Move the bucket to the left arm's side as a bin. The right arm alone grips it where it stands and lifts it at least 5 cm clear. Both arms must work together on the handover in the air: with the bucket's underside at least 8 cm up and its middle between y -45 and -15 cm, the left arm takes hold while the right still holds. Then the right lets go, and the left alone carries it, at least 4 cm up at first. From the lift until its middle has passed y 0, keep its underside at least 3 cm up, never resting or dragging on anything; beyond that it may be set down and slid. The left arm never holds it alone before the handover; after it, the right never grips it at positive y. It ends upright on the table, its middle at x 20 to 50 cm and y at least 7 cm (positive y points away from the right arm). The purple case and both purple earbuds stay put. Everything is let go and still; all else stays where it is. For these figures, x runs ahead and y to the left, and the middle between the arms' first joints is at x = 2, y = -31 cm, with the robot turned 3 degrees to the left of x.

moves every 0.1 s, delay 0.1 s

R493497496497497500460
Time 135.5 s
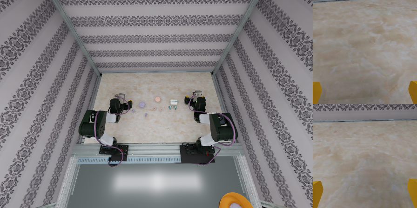C561 R568712386502537593600499499093 L427720384513548587599500486093

R485494492494493500460
R474490484492490499469
R464482480492487500490
R459481479491485499494
R461485477490485499500
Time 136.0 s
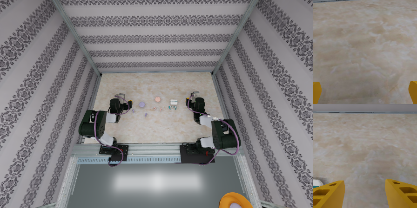C561 R561711381494545589600499507044 L427720384513548587599500486093

R462487475489486498500
R463489472488486498500
R464488470489486497500
R467487469489487497500
R468487468490487497500
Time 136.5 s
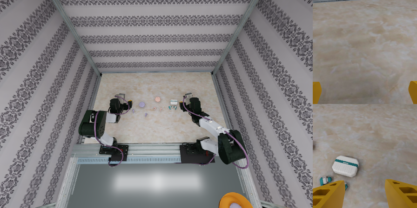C561 R546708371479557580597499526044 L427720384513548587599500486093

R470487467490488497500
R472486465490488497500
R473485465491489497500
R476485464491489497500
R478485463492490497500
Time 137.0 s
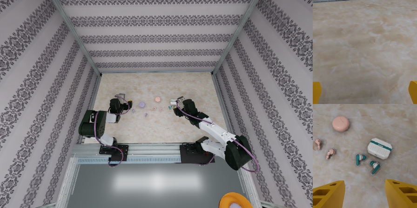C561 R532706357467568566589499545044 L427720384513548587599500486093

R481486462492490496500
R482485461492490496500
R484485461493490496500
R485485461493491496500
R487486460493491495500
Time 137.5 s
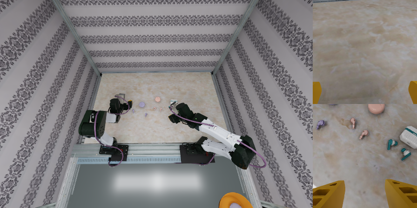C561 R521704340459577548577501563044 L427720384513548587599500486093

R489486459494491495500
R491486460494491495500
R493487459494491495500
R494487459494491495500
R495488459495491495500
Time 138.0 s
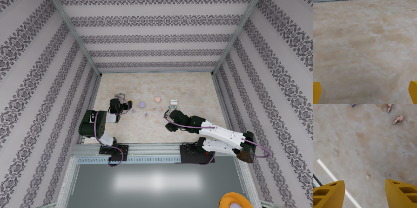C561 R514702324457583534565503576044 L427720384513548587599500486093

R497489459495491494500
R499491459495491493500
R500491460495491493500
R502494459495491492500
R504494459496491492500
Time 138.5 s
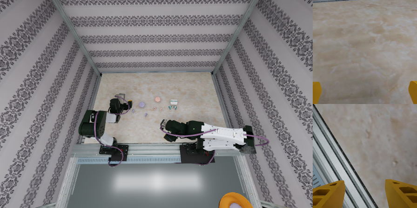C561 R510700306457588520550505587044 L427720384513548587599500486093

R505494460496491492500
R507494460496491492500
R508494460497491492500
R509495460497491493500
R511495460497491493500
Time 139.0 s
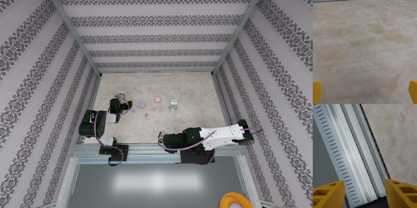C561 R510700285462592505531507595044 L427720384513548587599500486093

R512496461497490492500
R512495461497490492500
R514496460497490492500
R517496459496489492500
R519496459496489492500
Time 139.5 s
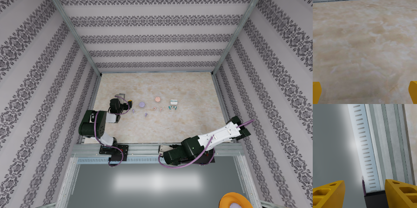C561 R513701270469595497515508599044 L427720384513548587599500486093

R521496460497489492500
R522497460497488492500
R523497461497488492500
R524497462498488492500
R526497462498488491500
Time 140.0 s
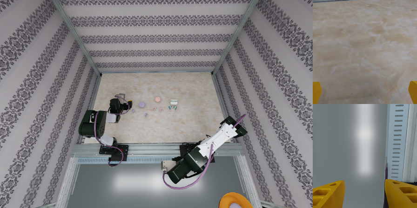C561 R519702252476596488496511599044 L427720384513548587599500486093

R527497464498488492500
R529497466499486491500
R530497467499483490500
R532496467499481490500
R534497468499479490500
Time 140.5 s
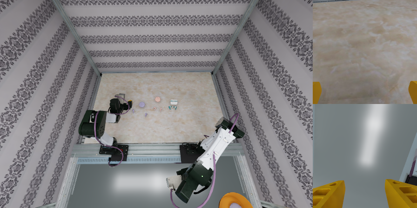C561 R528703237487598482476514596044 L427720384513548587599500486093

R537497470500477490500
R538497471500476490500
R539497473500475490500
R541498475501475491500
R542498476501474491500
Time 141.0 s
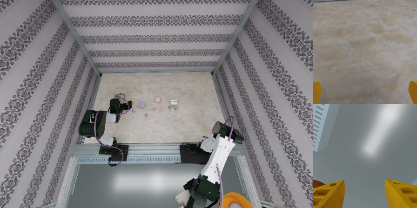C561 R541704223502598479451519585044 L427720384513548587599500486093

R543497477501474491500
R543497480501474491500
R544497482501474492500
R543497485501475492500
R539497489502478493500
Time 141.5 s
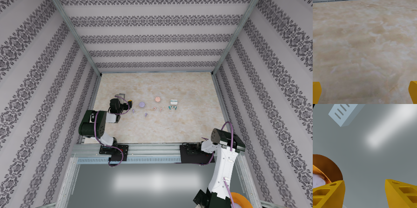C561 R557706211516597481426525563044 L427720384513548587599500486093

R533496492502481494500
R523495498502487495500
R519495500502489495500
R518496501502490496500
R519496500503490496500
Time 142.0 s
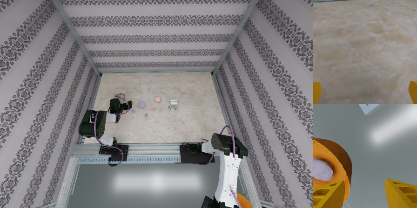C561 R565706208522596483418527551044 L427720384513548587599500486093

R518496500503491496500
R516496501503492496500
R514496502503492496500
R515496502503492496500
R515496502503492496500
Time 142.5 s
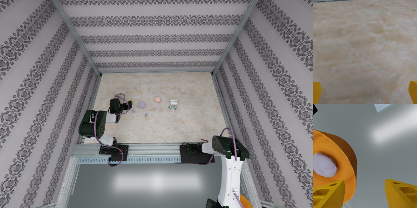C561 R569706206524596484415529544044 L427720384513548587599500486093

R513495503503494496500
R510495504503496496500
R507495505503497497500
R507495505503497497500
R507496505503497497500
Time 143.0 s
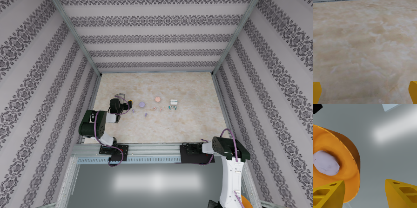C561 R571706205526596485413530540044 L427720384513548587599500486093

R506496505504497497500
R506496505504497497500
R506496505504497497500
R507495506503497497500
R507495506503498497500
R506495506503498497500
R506495506503498497500
R506495506503498497500
R507495506503498497500
R507495506503498497500
R506495505503498498500
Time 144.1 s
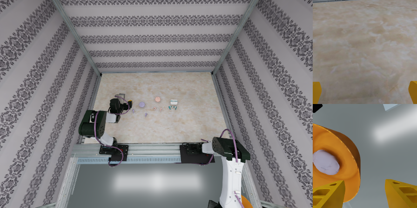C561 R571707205526595486413530540044 L427720384513548587599500486093

R505495504503498498500
R504495503502498498500
R504496504502498498500
R504498504503498498500
R504498504503498498500
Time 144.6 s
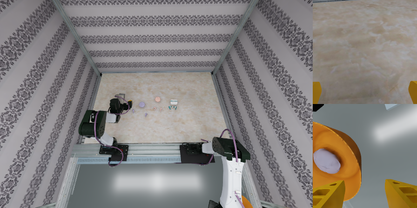C561 R572706205527595486413530539044 L427720384513548587599500486093

R504498504503498498500
R504497504502498498500
R504497504502499498500
R504497504502499498500
R509504506502495498500
R514511508502491498500
R520522509502488497500
R523532510502487497500
R521538506501490497500
R518538500500492497500
R513527497499495498500
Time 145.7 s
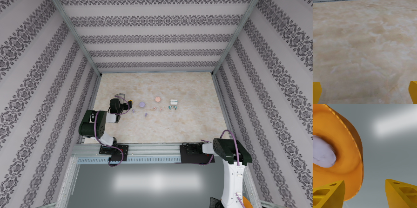C561 R578715209529595493410530530044 L427720384513548587599500486093

R511524495498497498500
R510521495498498498500
R510523497
R509521498
R508518499
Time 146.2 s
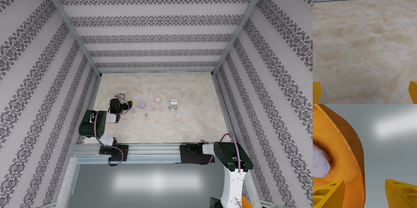C561 R581723208530595492409531526044 L427720384513548587599500486093

R507515500
R507515501
R507514502
R505508503502501498460
R503502503502501498460
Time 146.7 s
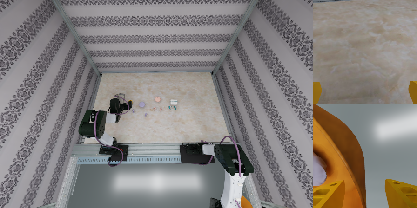C561 R582727207530595491408531525033 L427720384513548587599500486093

R502501504502501498477
R502501504502501499495
R502501504502501499495
R502501504502501499495
R502501504
R502501504
R502501503
R502501503
R502501502
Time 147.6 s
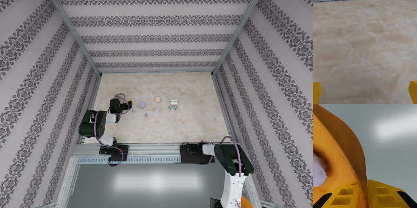C561 R583727207530595491409532526006 L427720384513548587599500486093

R502501502
R502501502
R502501502
R502501502
R501501502
R502501502
R501501502
R501501502
R501501502
R501501502
R501501502
R501501502
R501501502
R501501502
R501501502
R501501502
hold
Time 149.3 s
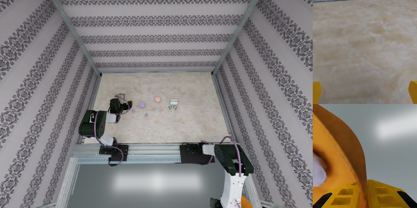C561 R583727207531595491409532526006 L427720384513548587599500486093

R500491501
R500481501
R499466502
R498451501
R496440497498501500495
R485439500496505500495
R475444506496509500495
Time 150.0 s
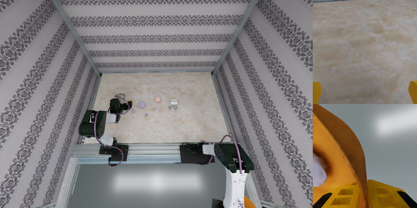C561 R583717207531595494409532527006 L427720384513548587599500486093

R467451513498511501495
R460458515499513501495
R459462515498514502495
R458465516497514502495
R458467518496514502495
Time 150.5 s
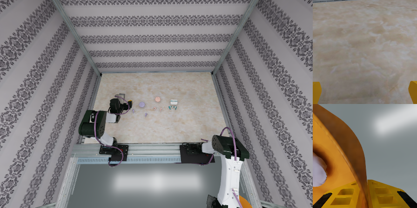C561 R569707213531595491416532544006 L427720384513548587599500486093

R457470520496515503495
R458474522496515503495
R459478525497515503495
R460483528498515503495
R461488531499516503495
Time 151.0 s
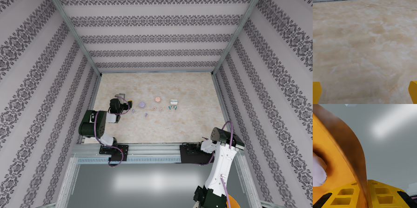C561 R555701219527595483427532560006 L427720384513548587599500486093

R464491534499516503495
R465491535499517503495
R466490536499517504495
R466490536499517504495
R468491538500518504495
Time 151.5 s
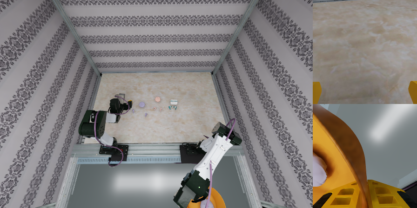C561 R540701231522595476445532577006 L427720384513548587599500486093

R469492539500518503495
R471492540500518503495 L502495496498500500460
R473492541501519504495 L505490492496499500460
R475492542501519504495 L509479485493498500469
R477492543501519504495 L513469481491497499490
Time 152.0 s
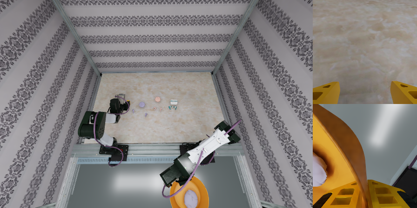C561 R527701244514595471470532590006 L428720382513550586599500485051

R477492544501520503495 L513466478488496499495
R479493545501520503495 L511470475485494499500
R481493545502519503495 L510479469481493499500
R483492545502519503495 L509484465479492499500
R485492545502519503495 L508484463478492499500
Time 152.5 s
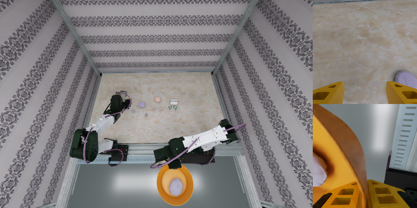C561 R517701261505595468499532595006 L436704376513557581599497486044

R486492546502520503495 L507482463479491499500
R487492547502520503495 L507480462480491498500
R487491547502519503495 L508479460480491498500
R488491547503519503495 L507479459480491498500
R488491547503519503495 L507479459480490498500
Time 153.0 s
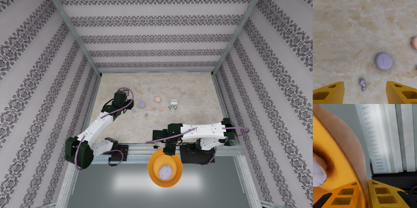C561 R511701278495595468527532591006 L443694365512572568599491491044

R487491548503519503495 L507480457480490497500
R486491550503519503495 L507482456480489497500
R487490551503519503495 L507485456479489497500
R488490551503518503495 L507487456478489497500
R490490552504518503495 L508489456478488497500
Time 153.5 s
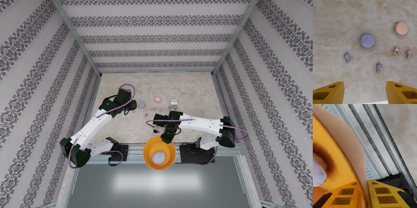C561 R509701296488595470551532580006 L451684352515583554599483500044

R491490552504518503495 L509489454478489496500
R494490552504517503495 L511490453477489495500
R495490553504517503495 L511491452477489494500
R497490554505517503495 L513492451477488493500
R498490554505517503495 L513494450477488492500
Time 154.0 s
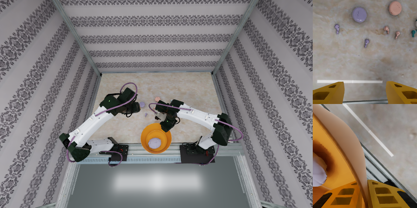C561 R508701313481595474569531565006 L458678339517591537596477513044

R498490540505512503495 L507496462482490495500
R498491538505511503495 L506498465483491495500
R499491535505510502495 L506498468484492495500
R499491538505511502495 L508497468485493495500
R499490533505509502495 L505497474487494496500
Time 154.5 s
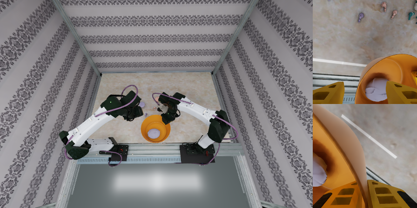C561 R510701325478595477578531554006 L464676328523594523592471525044

R499490529505507502495 L502498478489494498500
R499490527505506502495 L500498481491495499500
R500491526505506502495 L500498482492496499500
R501491524505506502495 L499498484493497499500
R500491523505505502495 L498498486493497499500
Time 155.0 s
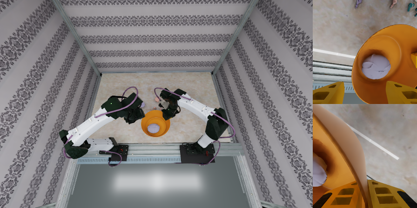C561 R511701332476595479582531547006 L467676323527595518589468532044

R500491523505505502495 L498498486493498499500
R499491524505505502495 L498498485493498499500
R499491522505505502495 L498498485494499500500
R499490519505504502495 L497498487495499500500
R498490516505503502495 L495498489496499501500
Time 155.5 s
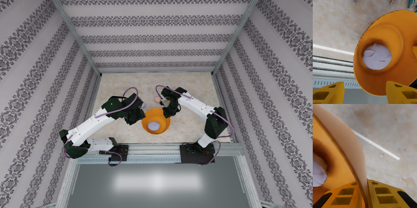C561 R512701335475595480584531544006 L468676322529594515588467535044

R498490515505502502495 L494498490496499501500
R498490515505502502495 L494498490496500501500
R498491515505502502495 L494498490496500501500
R498491515505502502495 L494498490496500501500
R498491515505502502495 L494498490496500502500
R498491515505502502495 L494498490496500502500
R498491515505502502495 L494498491497500501500
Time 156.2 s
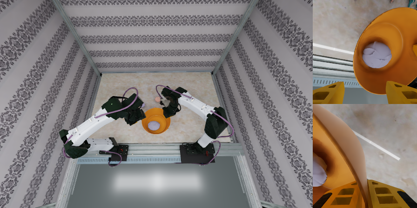C561 R511701335475595481584531544006 L468676321529594515588467536044

R498492512504502501495 L494498491497500501500
R499496508503501500495 L494498491497500501500
R500499504 L493498491496500502500
R501501502 L493498490496500502500
R501501502 L493498490496500502500
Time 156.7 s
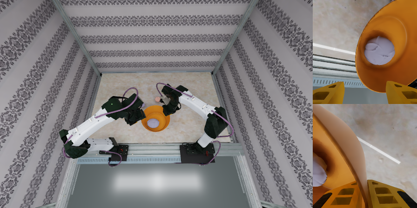C561 R511699338473595484584532544006 L468676321529594515588467536044

R501501502 L494498491497500501500
R501500502 L494498491497500501500
R501500502 L494498491497500502500
R501500502 L493498491496500502500
L493498491496500502500
L494498491497500502500
L494498491497500501500
L494498491497500501500
L494498491497500502500
L493498491496500502500
L493498491496500502500
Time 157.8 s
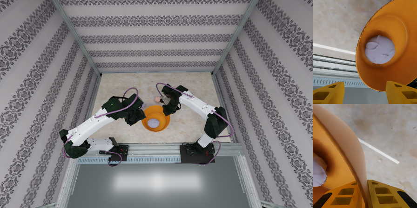C561 R511699338474595484584531544006 L469676321529594515588467535044

L495506493496500501500
L497515495496500501500
L499527496496500502500
L503534499497500501500
L508534502
L511531503500500497500
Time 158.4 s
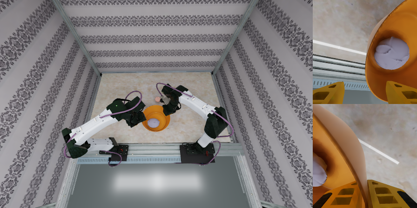C561 R511699339474595485584530544006 L468685320525596511589473536044

L510519502500500496500
L510516503500500496500
L510516502500500497500
L508519500
L506517499
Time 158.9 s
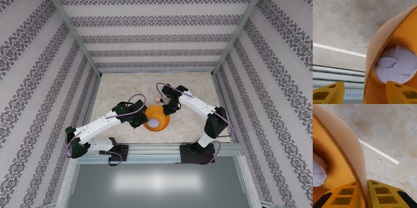C561 R511699339474595485585530544006 L471694322527595512588470536044

L506515499
L505513498
L504513498
L503512497
L501506496498499500460
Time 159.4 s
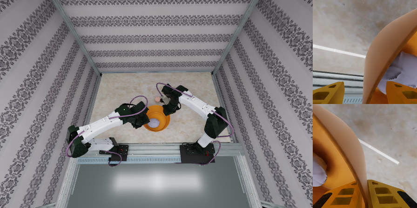C561 R511699339474595485585530544006 L473699323528595513588469536044

L499500495498499500460
L498499495498499501477
L498499495497499500494
L498499495497499500495
L498499495498499500495
L498498495
L498498495
L498499495
L498499495
L498499495
L498499496
L498499496
L498499496
L498499496
L498499496
L498499496
L498499496
L498499496
L498499496
L499498497
L499498497
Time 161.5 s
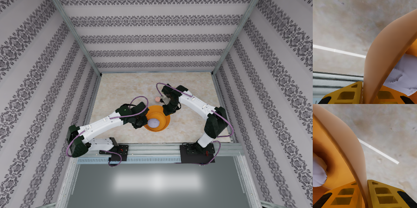C561 R511699339474595485584530544006 L473700323528595513588469535005

L499498498
L499498498
L499498498
L499498498
L499498498
L499498498
L499498498
R500500500500500500539 L499498498
R500501500500500500539 L499499498
R501501500500500500527
L501500504502503501495
L503500506503504501495
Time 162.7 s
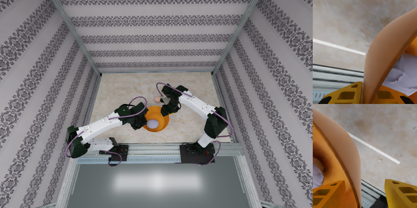C561 R511699339473595485585531543043 L472699321528595509586471541005

L503500507504504501495
R505487501 L504500507504505500495
R508474503 L504500507504505500495
R512462505502499500500 L500500511504503500495
R516459501502497500500 L496500515505501501495
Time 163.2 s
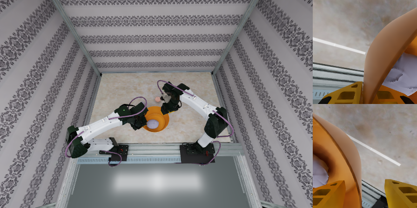C561 R511691343470595489585532542043 L472699320528596508586471541005

R526467497503496500500 L486500524505497501495
R534471497505496500500 L477500531505494501495
R541478497509496502500 L469500533505493501495
R543477498513495505500 L467501531505494502495
R532484494511494504500 L465504527505495503495
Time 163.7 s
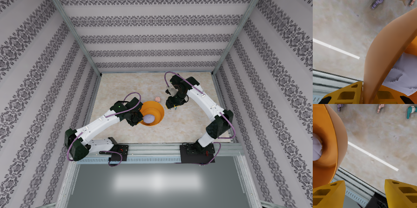C561 R522681347466594499585531543043 L463697330528595514577469556005

R517494491506494502500 L464506525504496504495
R504502490501493500500 L463507523503495504495
R502504490499494499500 L462508522503495504495
R501503490499495499500 L461508521503495504495
R501503490499495499500 L461508521503496504495
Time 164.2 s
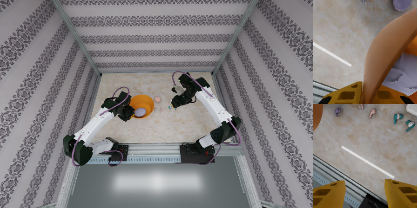C561 R526678347465593503584530545043 L450697338524595520565469570005

R501503490499495500500 L461507521502496504495
R501503490499496500500 L461507520502496504495
R501503490499496500500 L461507520502495505495
R500503489499496499500 L461507521501495505495
R500503489499496500500 L461508522501496505495
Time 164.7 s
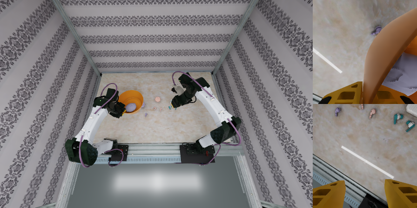C561 R526678347465593503584530546043 L434697345519595525549468581005

R501503490499496500500 L460507523501496504495
R502503490499496500500 L459506524502496504495
R501503490499496500500 L459506526503496504495
R500503490499496500500 L459509525504496505495
R500502490499496500500 L458511526505497505495
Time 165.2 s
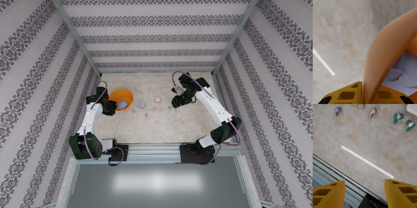C561 R526679347465593503584530546043 L419700349514596524532472591005

R500502490499496500500 L457514527506497505495
R500502490499496500500 L456517527506498505495
R500502490499496500500 L457521525505498506495
R500502490499496500500 L457525523505499506495
R501502491499497500500 L459530520504499506495
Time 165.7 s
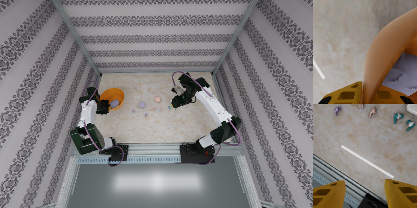C561 R526679347465594503583530546043 L404705354510596527517472594005

R501500493 L460535517504500506495
R500498495 L464541514503501506495
R499497496 L468541513503502506495
R499498496 L475532512504504506495
R499498496 L481529512504506506495
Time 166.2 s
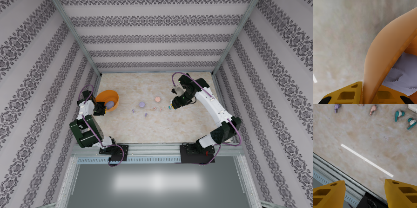C561 R527680346465594502583530547043 L393717356507596527507473596005

R499498497 L484527511504506506495
R499497497 L486529509503507506495
R500498497 L487528507502506505495
R499498497 L488523507503506505495
R499497497 L488520507503507506495
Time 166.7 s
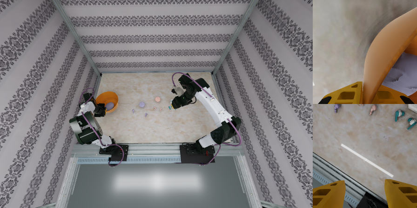C561 R527680346465594502583530547043 L391723357506596528506471596005

R499498497 L490520506502507505495
R499498497 L491521505502507505495
R499497497 L491522504501507505495
R499498497 L492520503501507505495
R499498497 L491517504501507505495
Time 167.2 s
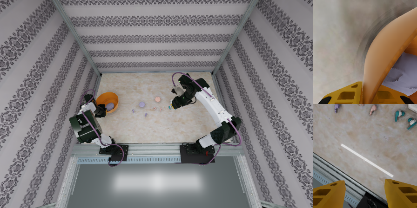C561 R527680346465594502583530547043 L391726357506595529506470595005

R499497497 L491514504501507505495
R499498497 L492513503501507505495
R499497497 L492513502501507505495
R499497497 L492513502501507505495
R499497497 L493512502501507505495
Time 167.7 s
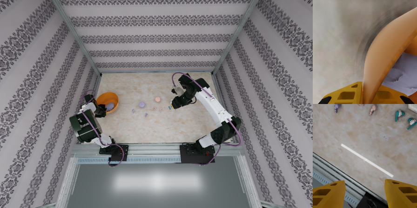C561 R527680346465594502583530547043 L390727358505595530506470595005

R499498497 L493512502501507505495
R499498497 L493512502500507505495
R499498497 L493512502500507505495
R500498497 L493511502500507505495
R500498497 L493511502500507505495
R500499498 L492512502500507505495
R500499498 L493512502500507505495
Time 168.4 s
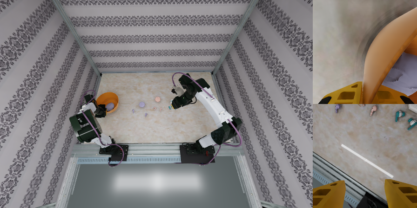C561 R527679346465593502583530548043 L390727358505595530506470595005

L493511502500507505495
L493511502500507505495
L492512502500507505495
L493512502500507505495
L493512502500507505495
L493512502500507505495
L492512502500507505495
L493512502500507505495
L493510501500506504495
L493508501501505504495
L493507501501505504495
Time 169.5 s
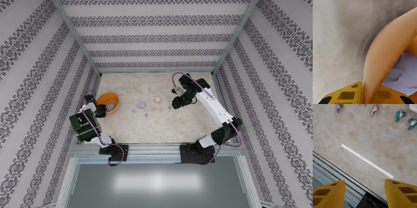C561 R526679346464593502582530548043 L390728358505595530507470595005

L493507501501505504495
L494507501501505504495
L494507501501505504495
L497503501500503502539
L500499500500500500539
L500497500500500500526
L499496499
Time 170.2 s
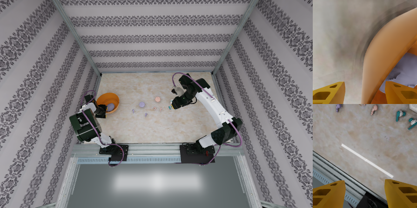C561 R526679345464593502582530548043 L390728358506595530506470595043

L498484496
L497473492
L495457488501502502500
L494449485500503502500
L496452481499504502500
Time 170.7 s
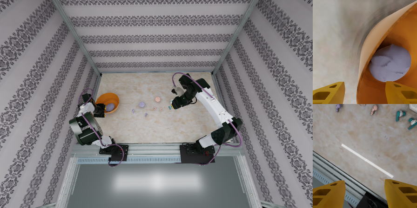C561 R526679345464593502582530548043 L389720357505594532503467594043

L499458479497505501500
L501476481495506501500
L502489486495506501500
L501499490496506501500
L500500494498506502500
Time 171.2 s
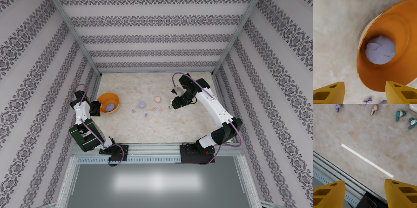C561 R526679345464593502582530548043 L389707353505595532502468595043

L498499496499505502500
L497499498499505503500
L497498498500505503500
L497498498500505503500
L497498498500505503500
L497498498500505503500
L497498498500505503500
L497498498500505503500
L497498498500505503500
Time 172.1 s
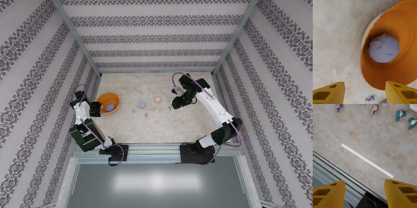C561 R526679345464593502582530548043 L389707352506595531503469595043

L497498499500503502500
L498498500
L498499500
L498498501
L498499501
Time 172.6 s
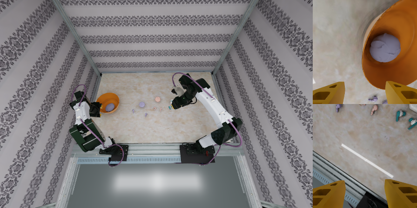C561 R526679345464593502582530548043 L389707351506595530506469595043

L498498501
L498498501
L498499501
L498498501
L498498501
L498498501
L498498501
L498498501
L498499501
L498499501
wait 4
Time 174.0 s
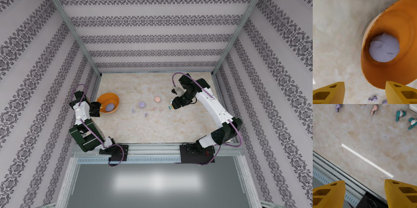C561 R526679345464593502582530548043 L389707352506595531507469595043

hold
hold
hold
hold
hold
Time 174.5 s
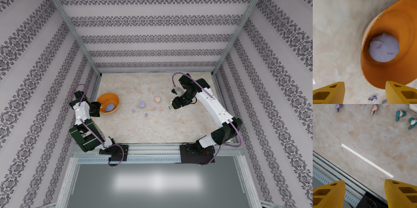C561 R526679345464593502582530548043 L389707352506595531507469595043

done
